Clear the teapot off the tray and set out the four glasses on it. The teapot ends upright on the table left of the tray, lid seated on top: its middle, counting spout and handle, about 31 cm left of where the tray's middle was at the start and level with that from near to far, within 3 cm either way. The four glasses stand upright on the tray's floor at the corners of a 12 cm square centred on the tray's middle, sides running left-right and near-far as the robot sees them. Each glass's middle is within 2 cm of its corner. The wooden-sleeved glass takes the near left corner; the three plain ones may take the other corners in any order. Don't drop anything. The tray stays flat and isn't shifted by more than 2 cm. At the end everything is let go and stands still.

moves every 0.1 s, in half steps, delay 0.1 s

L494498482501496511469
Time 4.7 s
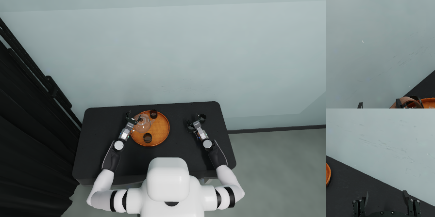C557 R555804435468510594589469534070e600782297 L448782428531500595588538471070e408778287

L489496464502492523470
L498500451503486539481
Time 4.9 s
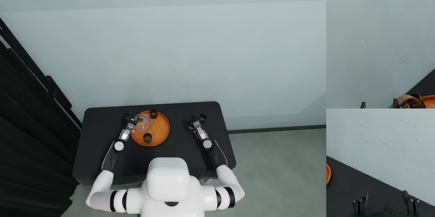C557 R555804435468510594589469534070e600782297 L447782426529501596586543474052e407777285

L504504446503482552500
L525508450503484555500
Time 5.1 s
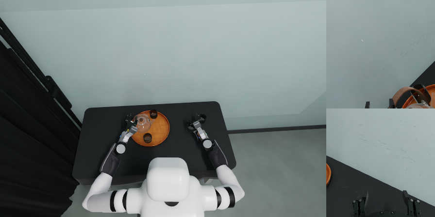C557 R555804435468510594589469534070e600782297 L446782421521504598579558480041e404775282

L531512461504482556500
L542518470503482555500
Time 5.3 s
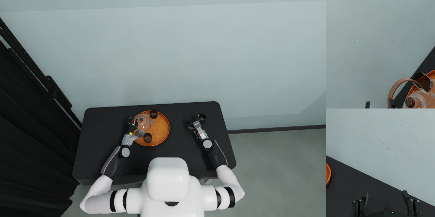C557 R555804435468510594589469534070e600782297 L447783417513507599566574487041e403774280

L548518478503482555500
L551514483506482555500
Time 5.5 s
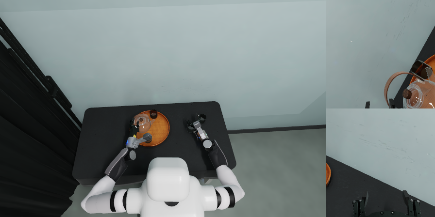C557 R555804435468510594589469534070e600782297 L450785414503508600548587492041e404775281

L553514485504482554500
L546516489502486547500
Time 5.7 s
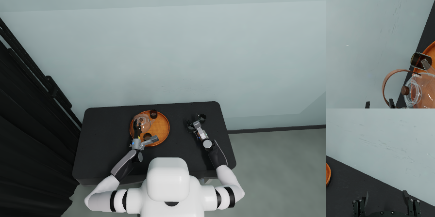C557 R555804435468510594589469534070e600782297 L455786412494505600529596497041e407777285

L542514491503488539500
L528512495501490530500
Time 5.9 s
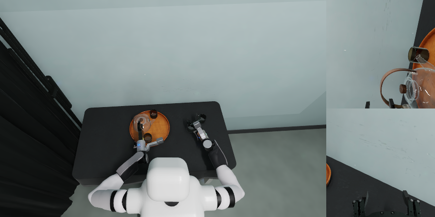C557 R555804435468510594589469534070e600782297 L459788411487503599513599499041e410779289

L524510497500494521500
L511502499501498511500e512508505
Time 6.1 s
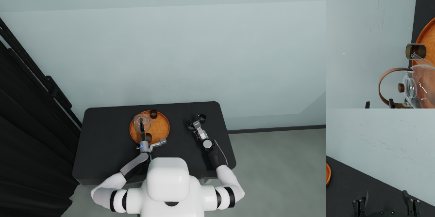C557 R555804435468510594589469534070e600782297 L461789410484501599503600499041e412780292

L506502500e508508494
hold
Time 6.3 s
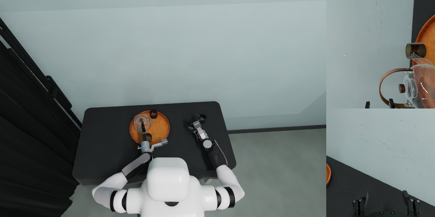C557 R555804435468510594589469534070e600782297 L462789410484500599500600500041e413780293

hold
hold
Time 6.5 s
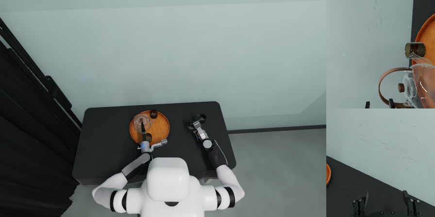C557 R555804435468510594589469534070e600782297 L462789410483501599500600499041e413780293

hold
L494500516
L488502532
L480500541500496500500
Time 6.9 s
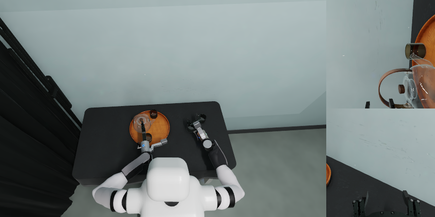C557 R555804435468510594589469534070e600782297 L462789412484501599500600499041e413780293

L481500544e519510511
L482500548e522510511
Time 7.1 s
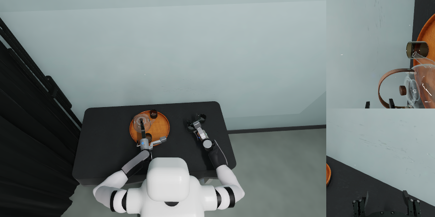C557 R555804435468510594589469534070e600782297 L460789416483501599500600499041e414781295

L480502548
L485500548502498501486
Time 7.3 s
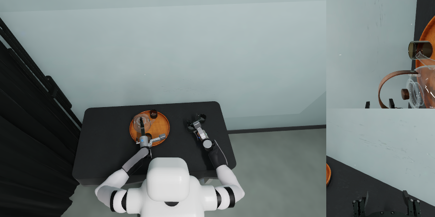C557 R555804435468510594589469534070e600782297 L459790421483501599500600499041e417782296

L488496548502498501486
L490498539500498500485
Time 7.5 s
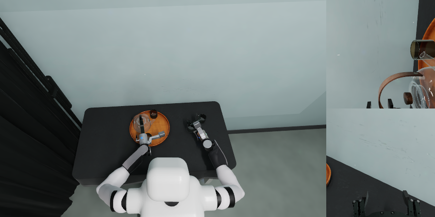C557 R555804435468510594589469534070e600782297 L457790426483500598500600500032e418782299

L491496535501500498492
L496500520500500500476
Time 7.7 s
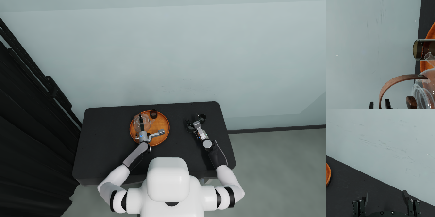C557 R555804435468510594589469534070e600782297 L457790430483500598500600500023e419782301

L493498508500498500479
L499498502500500500491
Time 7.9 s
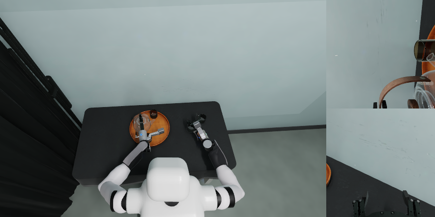C557 R555804435468510594589469534070e600782297 L456790431483501598500600500007e420781302

hold
hold
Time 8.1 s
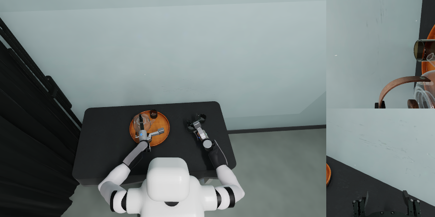C557 R555804435468510594589469534070e600782297 L456790431483501598500600499004e420781302

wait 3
L500476500
L500454500
L500442500
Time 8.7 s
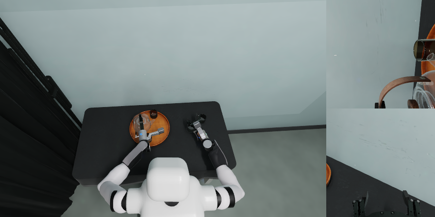C557 R555804435468510594589469534070e600782297 L456788431482502598500600498004e419781302

L502446501e496496505
L502468501e503502500
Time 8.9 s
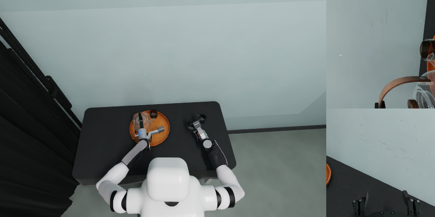C557 R555804435468510594589469534070e600782297 L456783431483502598500600498004e417779303

L499486502
hold
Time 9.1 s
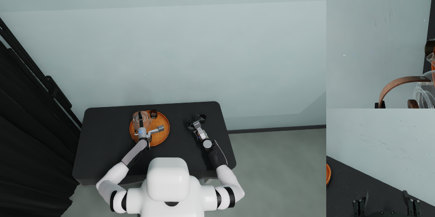C557 R555804435468510594589469534070e600782297 L456781431483501598500600499004e417779303

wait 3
L473496498
L444498494502504501497
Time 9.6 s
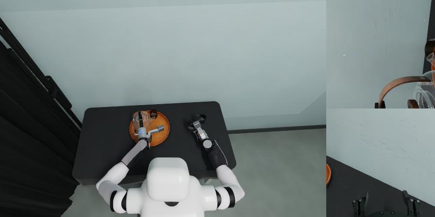C557 R555804435468510594589469534070e600782297 L456781431483501599500600499004e416779302

L401498489502508501497
L374498487500510500497
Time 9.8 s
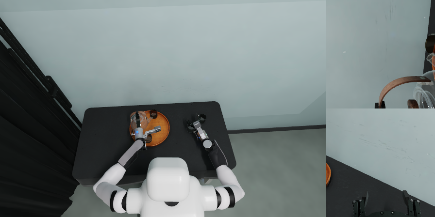C557 R555804435468510594589469534070e600782297 L449781431486501599501600499004e412777299

L357496485500508503497
L358496484502508504497
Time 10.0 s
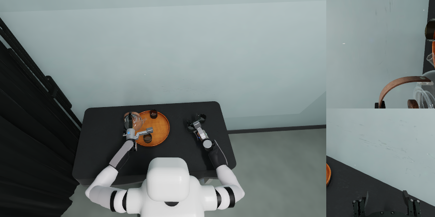C557 R555804435468510594589469534070e600782297 L437780429491501600501600499004e404773293

L357500485500510503497
L354502485500510503497
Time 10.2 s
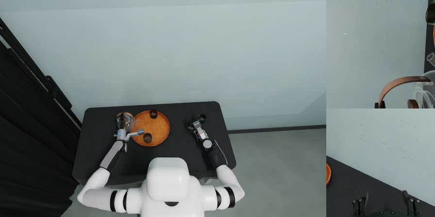C557 R555804435468510594589469534070e600782297 L423780428495500600501600500004e398768288

L359500486500508503497
L366502487499506502497
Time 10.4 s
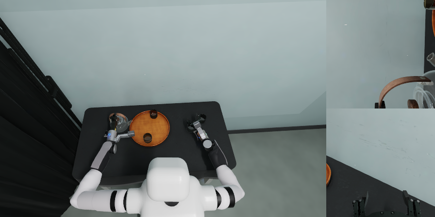C557 R555804435468510594589469534070e600782297 L410780427500500600501600500004e393762284

L397514491499504502497
L421528493500502503497
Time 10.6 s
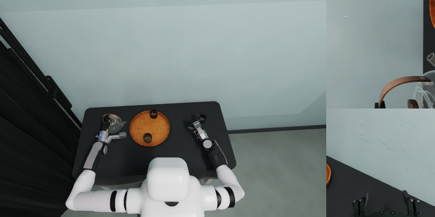C557 R555804435468510594589469534070e600782297 L398781425503500600501600500004e391758283

L459540496
L479544500
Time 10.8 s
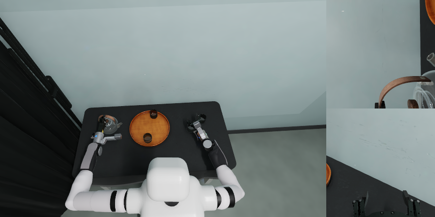C557 R555804435468510594589469534070e600782297 L392784425505500600500600500004e391758283

L496536502
L496524502
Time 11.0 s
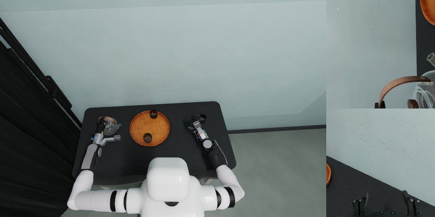C557 R555804435468510594589469534070e600782297 L391789425504500600500600500004e392760284

L497510500
hold
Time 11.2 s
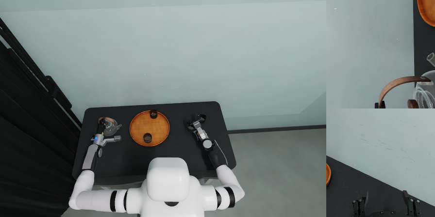C557 R555804435468510594589469534070e600782297 L390791425504500600500600500004e393761285

L499500502500500500527
L499500502500500500527
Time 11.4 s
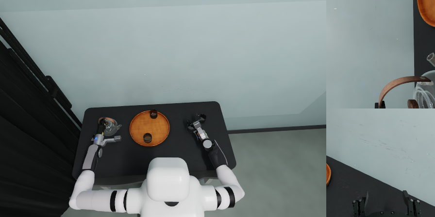C557 R555804435468510594589469534070e600782297 L390791425504500600500600500007e393762285

L497502500500500500520
L498506499
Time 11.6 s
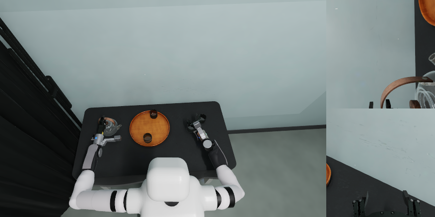C557 R555804435468510594589469534070e600782297 L390790425504499600500600501027e393761285

L500504500
hold
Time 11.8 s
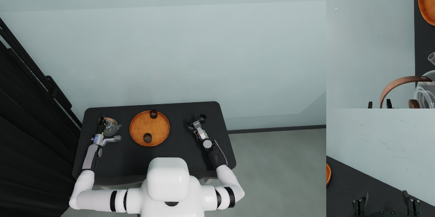C557 R555804435468510594589469534070e600782297 L390791425504499600500600501030e393762285

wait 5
R507504498496502502500 L499500473
R513506498490506502500 L497500445
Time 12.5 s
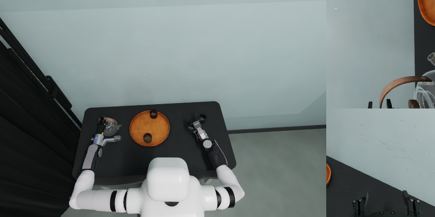C557 R556804435468510594589469533070e600782297 L390791424504499600500600501030e393761284

R522508495483510504500 L504504427497498495500
R529508494482512506500 L517506422492498491500
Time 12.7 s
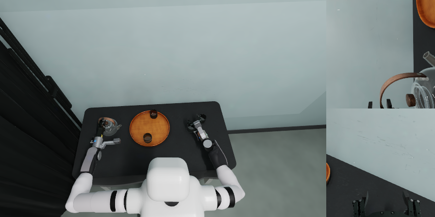C557 R557805435471515594590472533070e601782296 L390791418503499600501600501030e390758280

R536510492478514507500 L552510458486496477540
R542516491472516508500 L575514496479492463540
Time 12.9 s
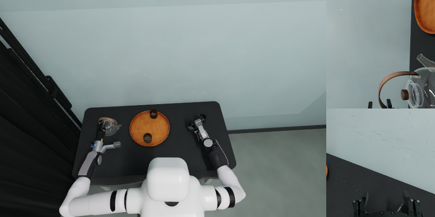C557 R560807434475522594592477530070e601782295 L392792411502503600507600497036e388754275

R545512491472518508500 L607512526478490449527
R545512491471520509500 L619510542474486441508
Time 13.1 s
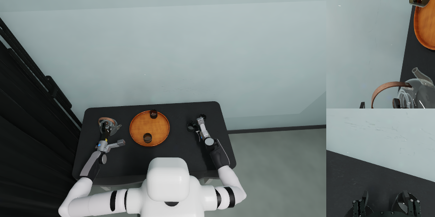C557 R565809433480532593595483527070e602781294 L400795412498513599522597488065e389755274

R542512491472518508500 L630506548476486439500
R538508493475516508500 L630506551477486441500
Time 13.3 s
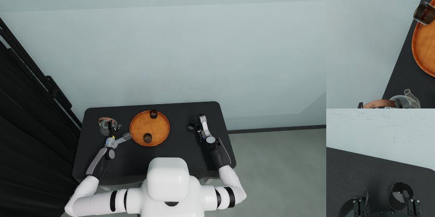C557 R570812432485542590597489521070e602781294 L412797416496524597544588480069e393762277

R532504496478514507500 L630512551474486441500
R528502498481514507500 L632510553476488442500
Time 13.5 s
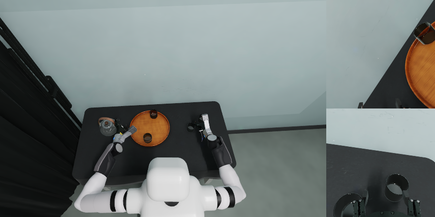C557 R574813430489550586598493517070e602781295 L424800421497535593563574474069e400770283

R524502500483512507500 L630514554477488444500
R518500500488508505500 L624524552478486446500
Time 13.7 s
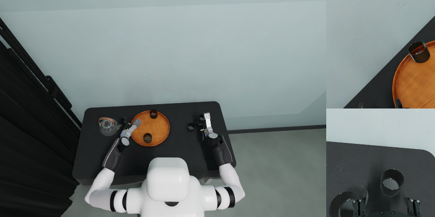C557 R576814430492556582599496512070e601782297 L438802426500544590577557472069e409777291

R516502500492506503500 L623528550476486448500
R513502500492506503500 L621528549476486448500
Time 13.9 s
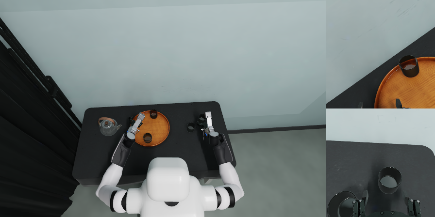C557 R578815430493560580599498510070e600782298 L450806431505552585588538471069e420783299

R507502501496504502500 L604526545481488455500
R503496503 L591526539484490463500
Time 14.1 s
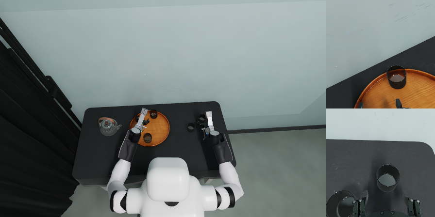C557 R579815429494562578600499508070e600782299 L463809435511557581594519473069e432785306

L562522527487492475500
L544514519492494482500
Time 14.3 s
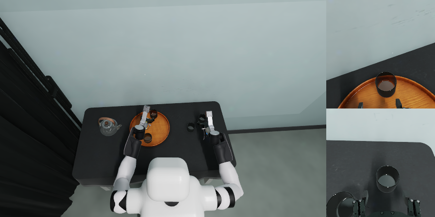C557 R579815430494562579600500508070e600782299 L471812439516560578597506475069e440785310

L516506512495496490500e508494515
L505502504e493496508
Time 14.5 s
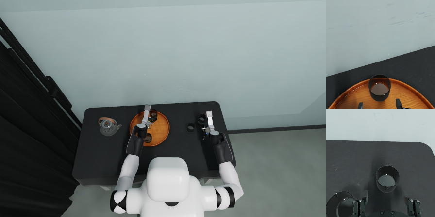C557 R579815430494562579600500508070e600782299 L475813440518561577597500477069e443785312

L493498502
hold
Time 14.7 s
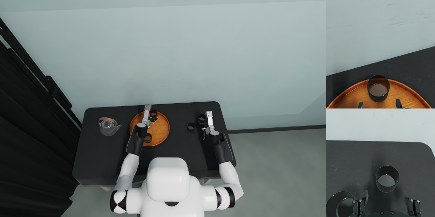C557 R579815430494562579600500508070e600782299 L475813441518562577597500477069e443784313

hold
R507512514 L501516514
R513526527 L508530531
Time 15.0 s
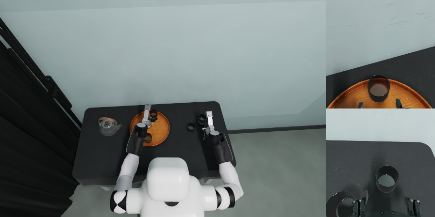C557 R580815430494561579600500508070e600782299 L475814441518561577597500477069e443784313

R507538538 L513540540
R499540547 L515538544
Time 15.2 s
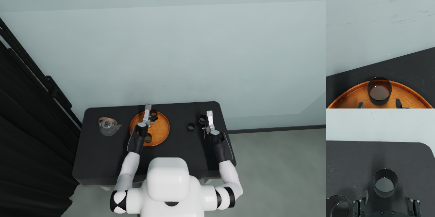C557 R581818433494561579600499508070e599781301 L476817445518561577597500478069e444783316

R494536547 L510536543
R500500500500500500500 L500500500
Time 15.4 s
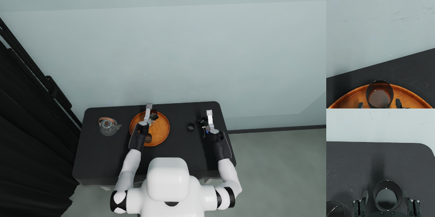C557 R582820437495560580600499507070e598781304 L477821449518561577597500478069e446781319

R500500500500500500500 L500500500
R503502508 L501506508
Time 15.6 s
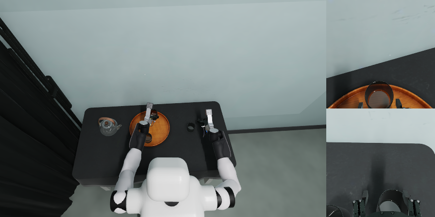C557 R581820438495560580600499507071e598781305 L477821450518562577597500477069e447780320

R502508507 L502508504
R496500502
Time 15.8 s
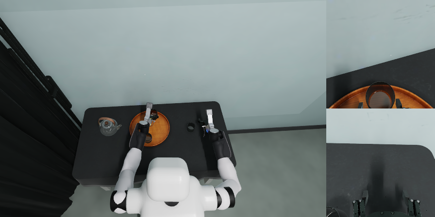C557 R582821438495560580600499507071e598781305 L477822450518562577597500478069e447780321

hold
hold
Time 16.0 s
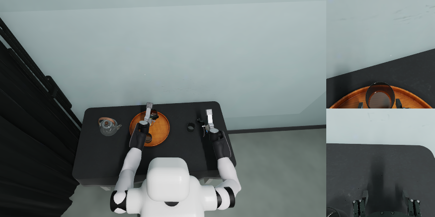C557 R582821439495559580600499507071e598781305 L477822451518562577597500478069e447779321

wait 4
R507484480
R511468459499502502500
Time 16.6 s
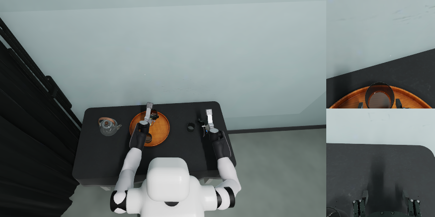C557 R582820438495560580600499508071e598781305 L478822451518562577597500477069e447779321

R526462424497504500500
R529464396497506500500
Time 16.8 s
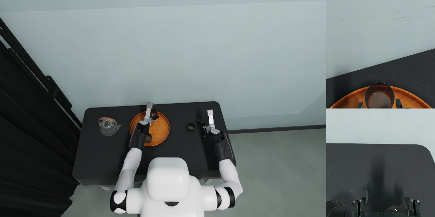C557 R583816433495560580600500507071e600781300 L478822451518562577597500477069e447779321

R532488393
R527510402497504500500
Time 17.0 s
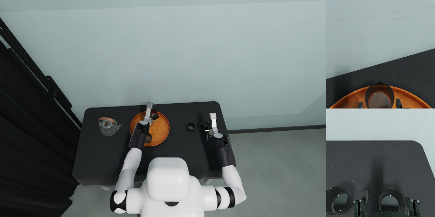C557 R585813423496560580600500505071e603781291 L478822451518562577597500477069e447779321

R524518423
R517514443
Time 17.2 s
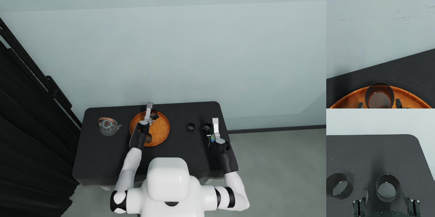C557 R588814414497561579600500504071e605781283 L478822451518562577597500477069e447779321

R509508471
R503504490
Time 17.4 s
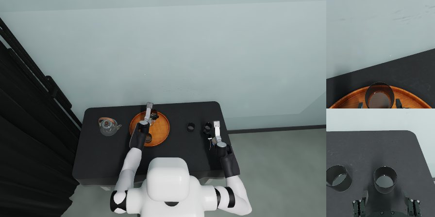C557 R589815409497561579600500503071e605781278 L478822451518562577597500477069e447779321

R501496498
R501496498
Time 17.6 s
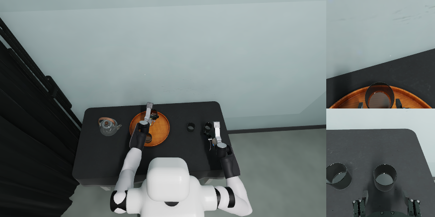C557 R589815409497562579600500503071e606781277 L478822451518562577597500477069e447779321

hold
hold
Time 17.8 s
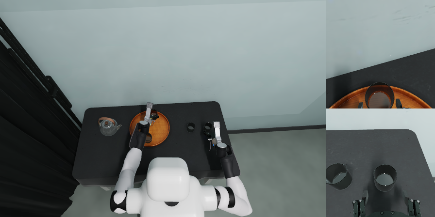C557 R589815409497562579600500503071e606781277 L478822451518562577597500477069e447779321

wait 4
R501514517 L503506508
R501528535 L507512517
R496536547 L507514519
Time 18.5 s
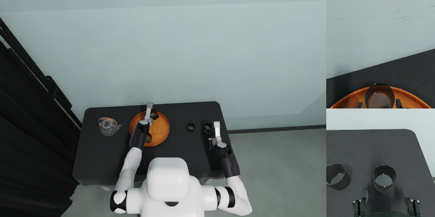C557 R590817411498562579600500503071e605781279 L478823452518562577597500477069e448779322

R493536552 L506514518
R494534550 L504512517
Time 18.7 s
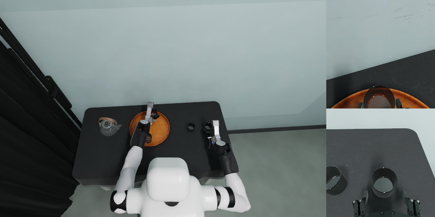C557 R590821415498562579600500503071e605781283 L479824454518562577597500477069e449777324

R495532546 L504512517
R494526537 L502506510e492488512
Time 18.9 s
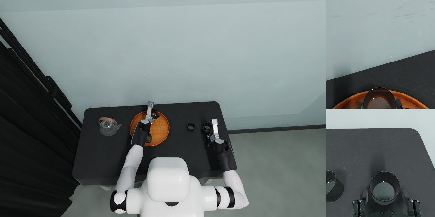C557 R590824420498562579600500503071e603782288 L479826455518562577597500477069e450776326

R495520530 Le485494505
R496510517500500500487 L494498500502500501489
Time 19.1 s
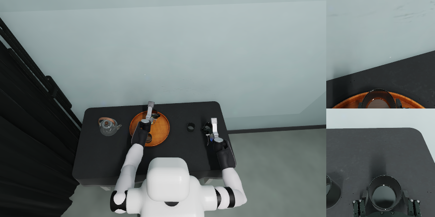C557 R590827423498562579600500503071e602782291 L480826456519562576597499477069e450775327

R496502507500500500487 L494498500502500501489
R495500503500500500486 L497500500502500501486
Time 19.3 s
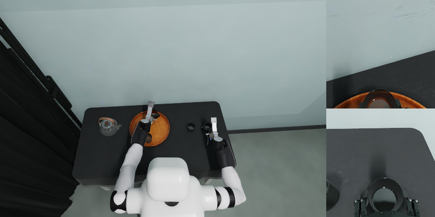C557 R590828424498562579600500503065e602782292 L480826456518562577597499477065e449774327

R496502502500500500488 L497500500500500500489
R496478502500500500489 L497484500500500500489
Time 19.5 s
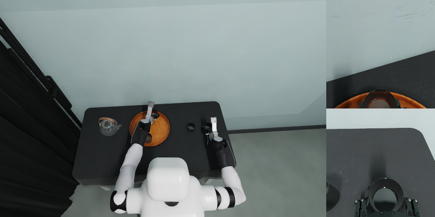C557 R589827425498562579600500503064e602782292 L480826456518561577597500477064e448774327

R496456502500500500489 L498468499500500500489
R499446504 L500462503
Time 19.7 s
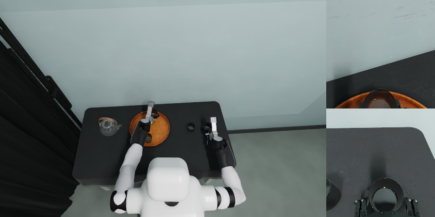C557 R589826424498563578600500503064e602782292 L479824456518562576597500477064e448774327

R503450505 L500466503
R502472504 L499480502e485496503
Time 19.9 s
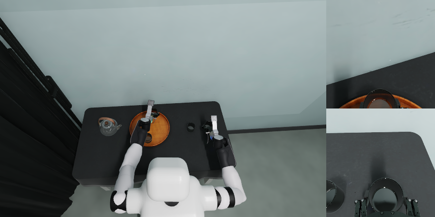C557 R589821424498562578600500503064e602782293 L479821456518562577597500477064e447774327

R502486504 L499490502e487496502
R502496501 L496496502
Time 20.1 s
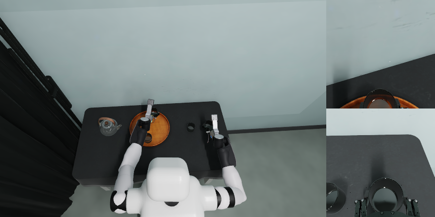C557 R589819425498562578600500503064e602782293 L479820456518562576597499477064e446774327

R502496501 L500494503
R502496501 L502496501
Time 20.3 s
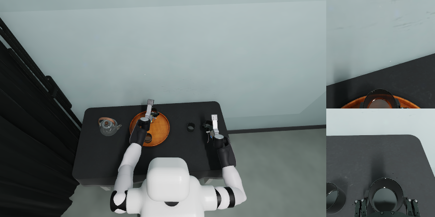C557 R589819425498562578600500503064e602782293 L479820456518562577597500477064e446774327

R502496501 L502496501
hold
hold
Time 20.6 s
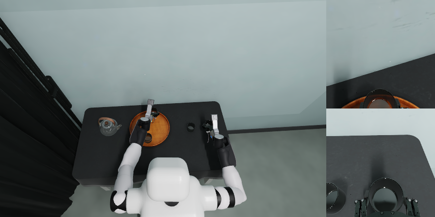C557 R589818425498562579600500503064e602781293 L479819456518561577597500477064e446774327

hold
R483498523500498500490 L487498494
R466498542500494500490 L478500486500498500490
R428500562500488500490 L461506475498494499490
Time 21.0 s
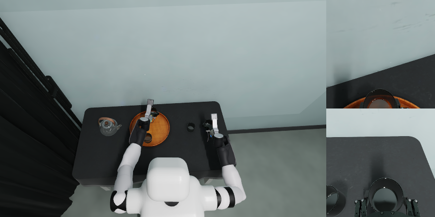C557 R587818427497562579600500504064e602781296 L478818455518561577597500477064e445775326

R404500575500486500490 L452506467498494499490
R379498573502484501490 L440506462500494500490
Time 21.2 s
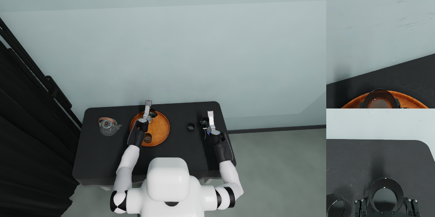C557 R580819434495562578600499508064e598781302 L474818453517561577598500479064e442777323

R371494564502482501490 L436506458500492500490
R363496546500482503490 L442506458498492499490
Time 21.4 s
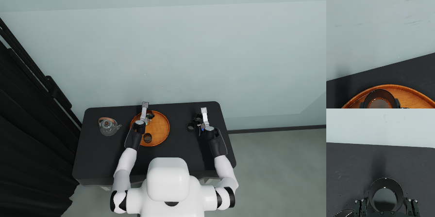C557 R568819441490562578599499513064e593781310 L468818449515561578598500481064e438779319

R364496536502482501490 L448506463498494499490
R360498522500480500490 L458512472
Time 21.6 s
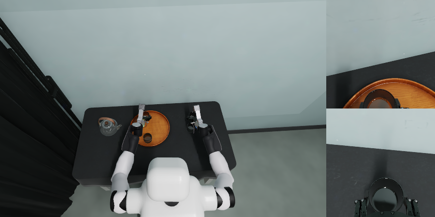C557 R555818445485562577598500519064e588780316 L462819445513561578599500484064e435781315

R358498512500480500490 L467518477498496499490
R357498501500482500490 L482524484
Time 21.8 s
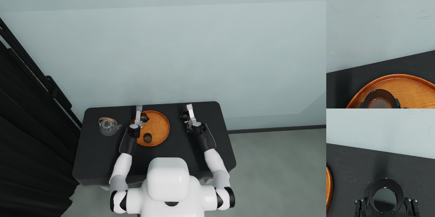C557 R542818447480562576597500526064e582779320 L458820443512561578599500485064e433782312

R356500495499482502490 L489530491
R359500489500482500490 L494528495
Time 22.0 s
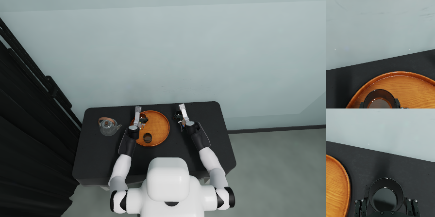C557 R528818447476562575595500531064e576779323 L456821442511561579599500486064e432783311

R360498485502482501490 L498524496
R360498482502482501490 L500520497
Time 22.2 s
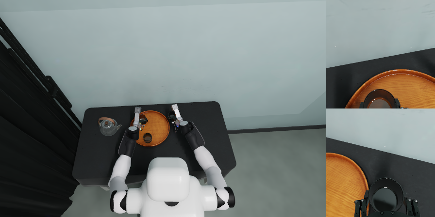C557 R514818446471562573593500537064e570778325 L456824442511561579599500486064e432783310

R367500483500482500490 L503520497
R391506485500486500490 L503514497
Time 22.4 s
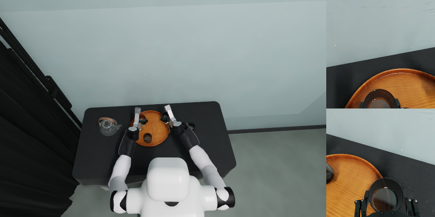C557 R501818444466562571590500543064e564778327 L455825442511561579599500486064e432783310

R413512488500488500490 L504508495
R447528491500492500490e481484516 L503506497
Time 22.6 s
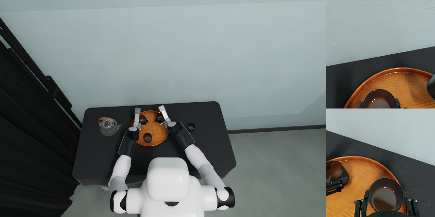C557 R491819443463561570589500546064e560776329 L456826442511561579599500486064e432783310

R473538495e492488512 L503506497
R497538500 L504504498
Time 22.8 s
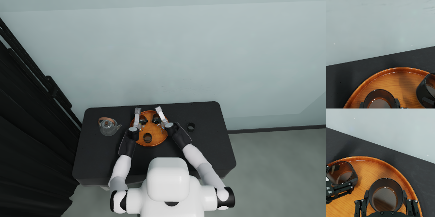C557 R485822442461561569587501549064e558775330 L456826441511561579599500486064e432783310

R500530500 L503504497
R493512496 L501504498
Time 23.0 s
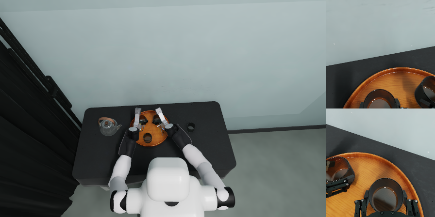C557 R486826442462561569588500548064e557774330 L456826441511561578599500486064e432783310

R493504496 L500504500
R495504496498498499514 L500504500500500500514
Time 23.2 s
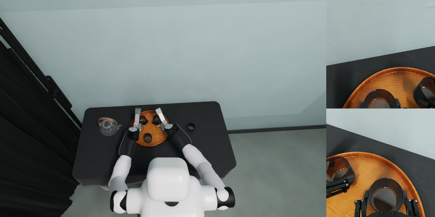C557 R486826442462561569588500548064e557774330 L456826441512561578599499486064e432783310

R495504496498498499507e508492509 L500502500499498502508
R495504496500498500505e508492509 L500502497499500502506
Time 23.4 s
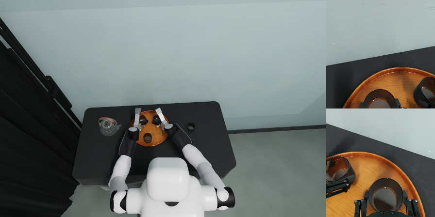C557 R485826442461562569587501548066e557774331 L456826441511561578599500486066e432783310

hold
hold
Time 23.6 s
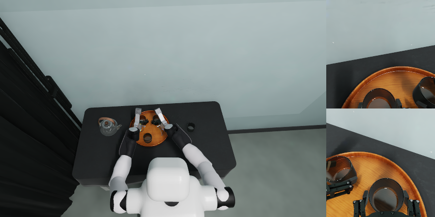C557 R485826442461561569587500549069e558774331 L456827441511561578599500486070e432783310

R498502499
hold
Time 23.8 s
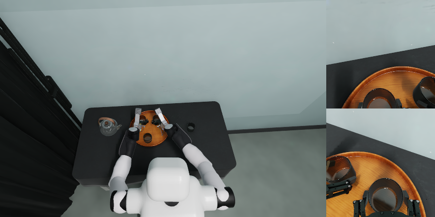C557 R486826442461561569587500549069e558774331 L456827441511561578599500486070e432783310

hold
hold
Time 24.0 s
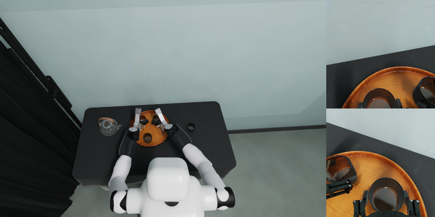C557 R485827442461562569587500549069e558773331 L456826441511561578599500486070e432783310

hold
hold
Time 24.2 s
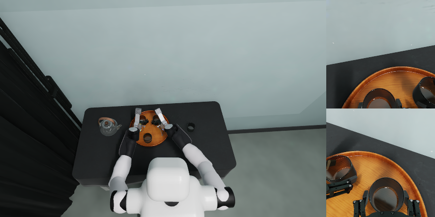C557 R485827442461561569587500549069e558773332 L456826441511561578599500486070e432783310

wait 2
R506492490 L498494493
R510484479 L497488485
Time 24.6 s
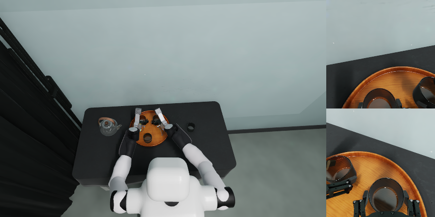C557 R486826442461561569587500549069e559774331 L456826441511561578599500486070e432783310

R514480472 L497484482
R515478471 L497484479
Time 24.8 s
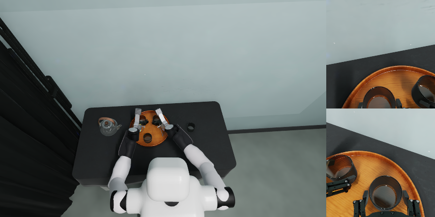C557 R487824439461561569587500549069e561775330 L456825439511561578599500486070e431784308

R529464457500502500500 L495480475
R541454443 L495478472
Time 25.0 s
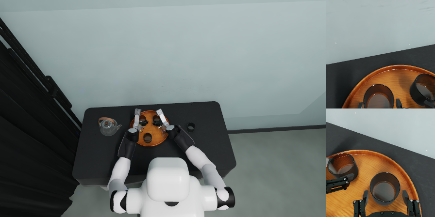C557 R489821436462562569587500549069e565777327 L456823437511561578599500486070e430784306

R570458447497506500500e569522459 L496470459
R597468454493512499500e572518456 L496466446
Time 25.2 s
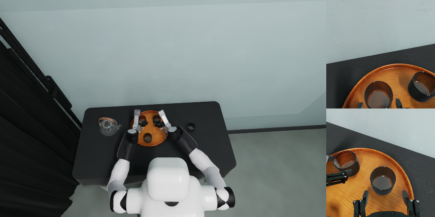C557 R494816430463562569588500548069e571780323 L455821433511562578599500486070e429785303

R619478463494516498500 L498468432496502499462
R625486465496518499500 L503474423490504499462
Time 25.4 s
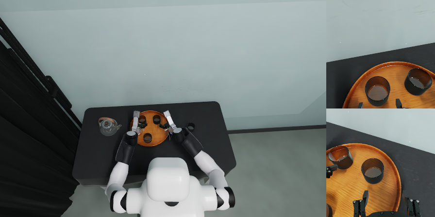C557 R505813426467564569590500543069e578781319 L455817427511562577599500485063e427786299

R629496463494518498500 L508480414487506502475
R629500463493516496500 L513486408486508504493
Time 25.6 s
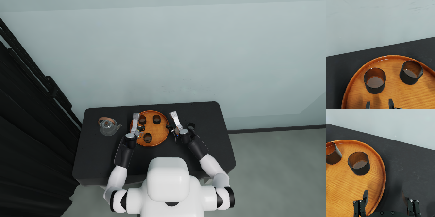C557 R518812423472565570593500537069e585783314 L455815419512566574599500484036e426787294

R628506465494516498500 L513488414486508501500
R629508466494516498500 L513488421487508500500e477496462
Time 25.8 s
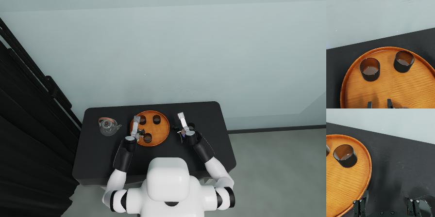C557 R531812420476567570595500532069e591783308 L457814409514570570598500481033e425788289

R615514467494514498500e572476453 L509490434490506502500e474492469
R603514472495512496500e568470461 L504494443492506503500
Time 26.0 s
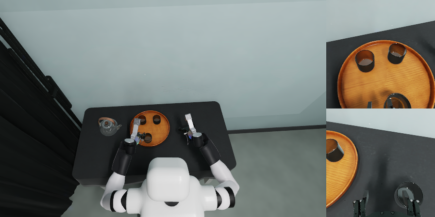C557 R543813416480569570596501527069e597782303 L458813402515573567598499478033e423788285

R578512480497508495500 L508496457493504502500
R551508486 L502496470494502500500
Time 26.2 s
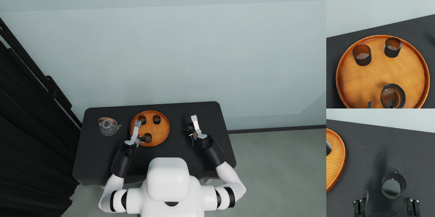C557 R553814414484570569597500523069e603779299 L459812396516575564597500476033e421787283

R522504490 L502498486
R508502497
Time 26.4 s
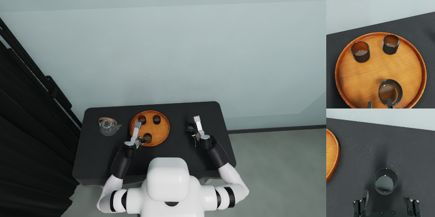C557 R557815413485571569598499522069e606778297 L459812394516576563597499476033e419786282

hold
hold
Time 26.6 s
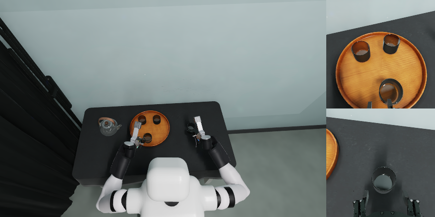C557 R558815413485571569598499522069e606778297 L459812393516576563597500476033e419786282

hold
R497514510 L505516510
R493530523 L509530521
R488540529 L509538529499500502494
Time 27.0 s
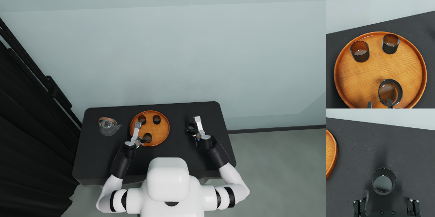C557 R558817414485570569598499522069e606778298 L460814394516576562597499475032e419786283

R487540534 L508538533502500501494e478482534
R488536532 L509534532e473478535
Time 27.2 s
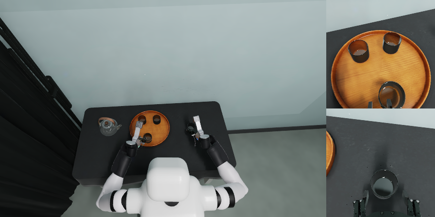C557 R557821417485570569598499522069e604778300 L461818397517576563597499475029e418785285

R490532531 L498532527
R491524526 L503526524499500502493
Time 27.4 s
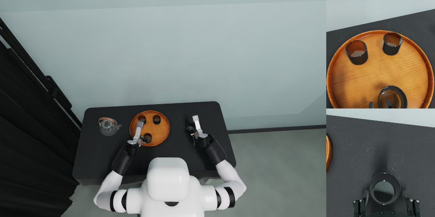C557 R556825421485571569598499522069e602778303 L462822400516576563597500475027e415783288

R493520520 L503522521500500500493
R495510512499500502488 L504510514500500500475e490488518
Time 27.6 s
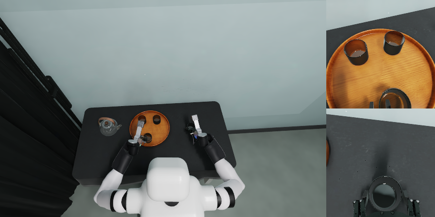C557 R555827423485571569598499522069e601779305 L462824402516576562597500475023e415783290

R495504503499500502488 L500502506500500500479e484486513
R494500500500500500487 L495496506502500501491
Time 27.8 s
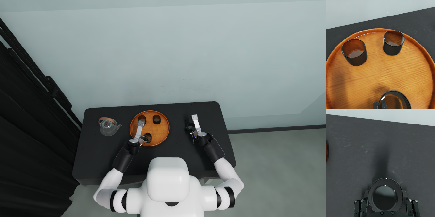C557 R555828424485571569598500521064e600779306 L463826403516577562597499475008e415782291

R496500499500500500488 L497496503500498500495
R497478500500500500489 L499480504500498500495
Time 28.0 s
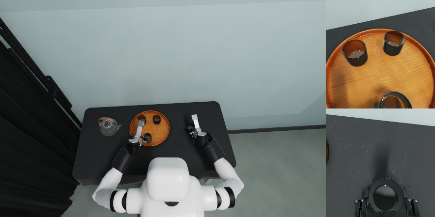C557 R555828424485571569598500521064e600779306 L462825403516577562597500475006e414781292

R497456500500500500489 L502460504501500498495e487488512
R499446504 L500466506e480482514
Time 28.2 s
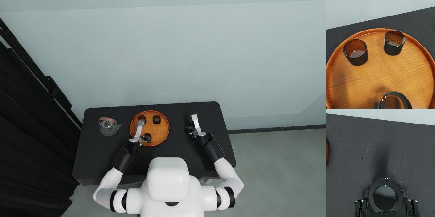C557 R555826423485571568598500522064e600779306 L462824403516577561597499476006e414781292

R502450504 L495486506
R502472504
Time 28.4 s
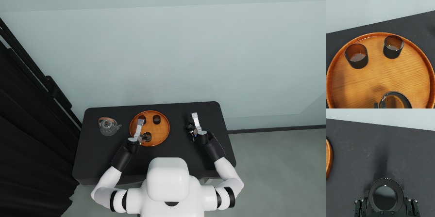C557 R555821424485571569598500522064e601778306 L462821403516577562597499475006e412779293

R502486504
R502496501
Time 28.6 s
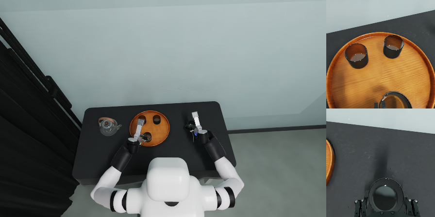C557 R555819424485571569598500522064e601778307 L462821403516577562597499475006e412779293

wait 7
R473500495500496500490 L489500509
R447500491500492500490 L479500519
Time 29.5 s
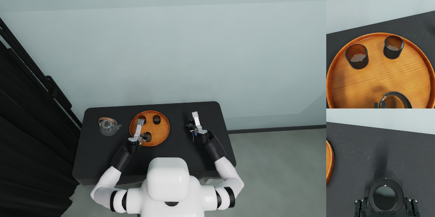C557 R554819424485571569598500522064e600778307 L462821404517576562597499475006e411779294

R402500482499484502490 L465498531
R378500479500482500490 L457498537
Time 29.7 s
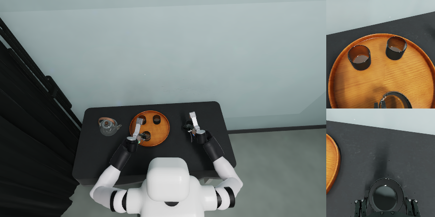C557 R548819423483571568597500525064e598779308 L460821406517576562597499475006e410778295

R362500476502480501490 L457498537e473468525
R358500475500478503490 L463500531e475468523
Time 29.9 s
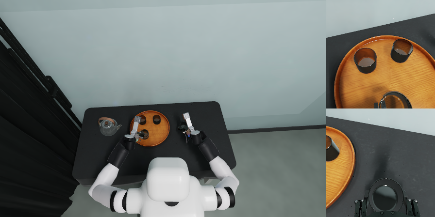C557 R536819421479571567595499531064e594781310 L456821410517576562597499475006e408775297

R361500475499478502490e452504535 L473506522
R364500478500480500490e449500538 L483514514
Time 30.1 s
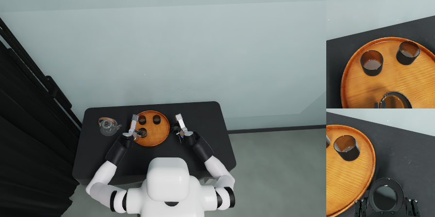C557 R522819418473571565592500538064e589782312 L452821413516576563597499476006e406773299

R368498479500480500490 L492518506
R369498477500480500490 L496516502
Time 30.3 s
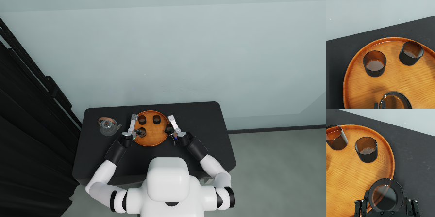C557 R509819416469571563590500544064e584782316 L451822414516576563597499476006e406772300

R395508481500484500490 L500514500
R417516484500486500490 L501516498
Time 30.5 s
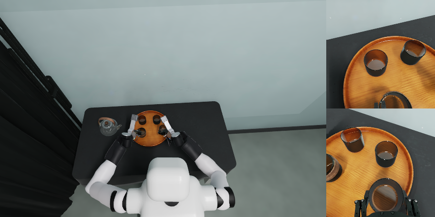C557 R497819414465571561587500550064e578782319 L450824414516576563597499476006e406772300

R453530491500492500490 L501512498
R475538495 L503506497e495494503
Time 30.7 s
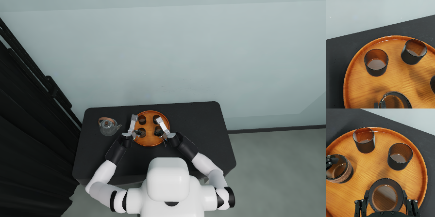C557 R490820413462571560585500553064e575781320 L450825414516576563597500476006e406772300

R493538496 Le493492505
R494530495
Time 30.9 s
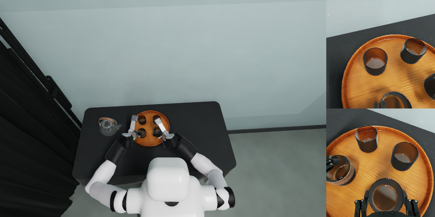C557 R488824413462570560584500554064e574781321 L451825414516576562597499476006e405772300

R494518495
R494510495 L500500500
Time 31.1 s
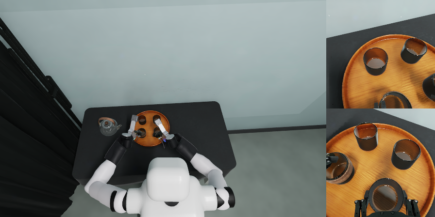C557 R488826413462571560584500554064e574782320 L451825414516576562597499476006e405771300

R494506495500498500514 L500500500500500500523
R494506495500498500507 L502500501500500500523
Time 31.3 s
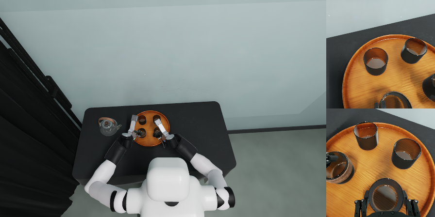C557 R488826413462571560584500554064e574782320 L451825414516576562597499476008e405771300

R495504496500500500505 L500500500500500500517
R497504497
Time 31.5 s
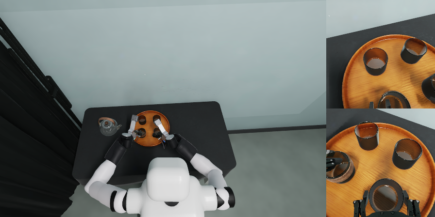C557 R488826413462571560584500554069e574782320 L451825414516576562597499476026e405771300

R497504497
hold
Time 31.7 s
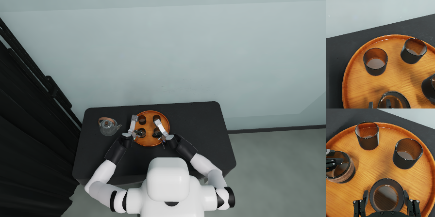C557 R488827413462571560584500554069e574782320 L451825414516576563597499476028e405771300

hold
hold
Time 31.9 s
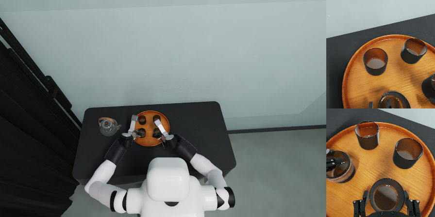C557 R488827413462571560584500554069e574782320 L451825414516576563597499476028e405771300

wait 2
R505492491 L499490492
R512482484 L496480483
R516476482 L492468472
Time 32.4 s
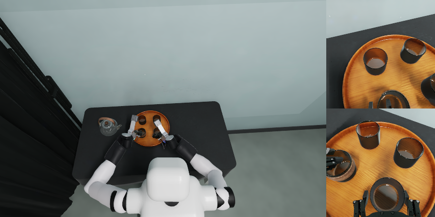C557 R488826411462571560584500554069e574782319 L451824413516576563597499476028e404771299

R517476483 L489460464
R523464473 L483456462
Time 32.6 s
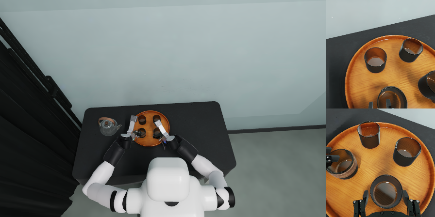C557 R489824409462571560584500554069e576783318 L450820410516576562597499476028e402770297

R530452462 L477458462
R538450462 L474466469
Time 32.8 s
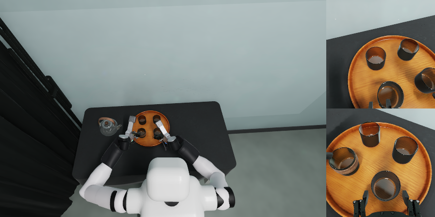C557 R491820406462571559584499554069e578783316 L448816406517576562597499476028e400768294

R545454463e551494481 L471474475e467462480
R546466474e553486490 L475484483e469462487
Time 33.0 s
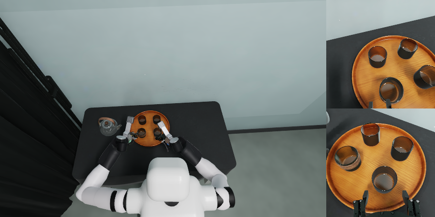C557 R495815402462571559584500554069e582784313 L446812403517576562597499476028e397765291

R539476486 L478490489
R522490493 L492496493
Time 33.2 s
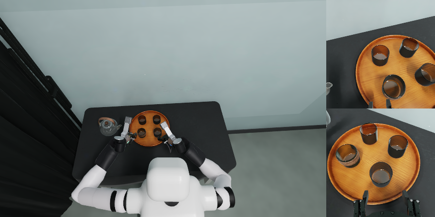C557 R499812399462571560584500554069e586783312 L443811402516576563597499476028e394762290

R508496499
hold
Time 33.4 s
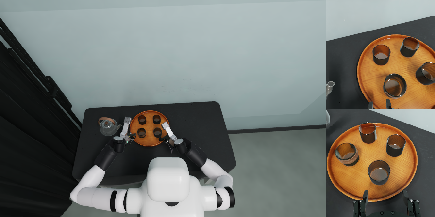C557 R501811399462571560584500554069e588782312 L442811401516576563597500476028e393761289

hold
hold
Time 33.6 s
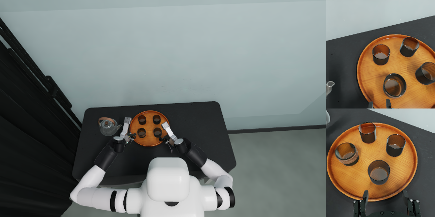C557 R501811399462571560584500554069e588782312 L442811401516576562597500476028e393761289

hold
hold
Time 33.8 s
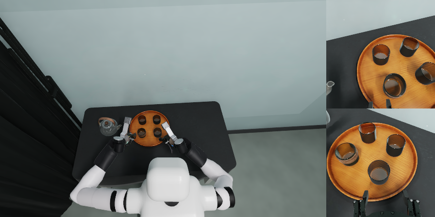C557 R501811399462571560584500554069e588782312 L442811401516576562597500476028e393761289

hold
hold
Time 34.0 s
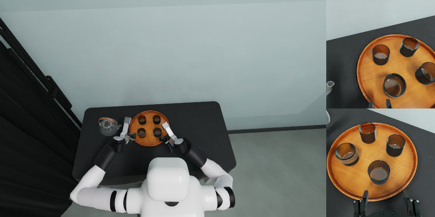C557 R501811399462571560584500554069e588782312 L442811401516576562597500476028e393761289

hold
hold
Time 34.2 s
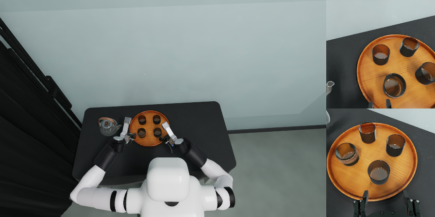C557 R501811399462571560584500554069e588782312 L442811401516576562597500476028e393761289

hold
hold
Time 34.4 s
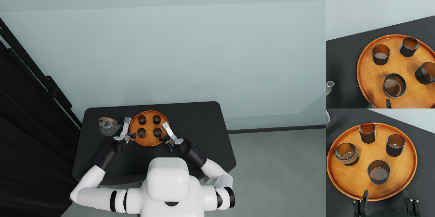C557 R501811399462571560584500554069e588782312 L442811401516576562597500476028e393761289

hold
hold
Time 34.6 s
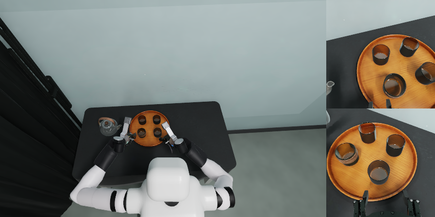C557 R501811399462571560584500554069e588782312 L442811401516576562597500476028e393761289

done
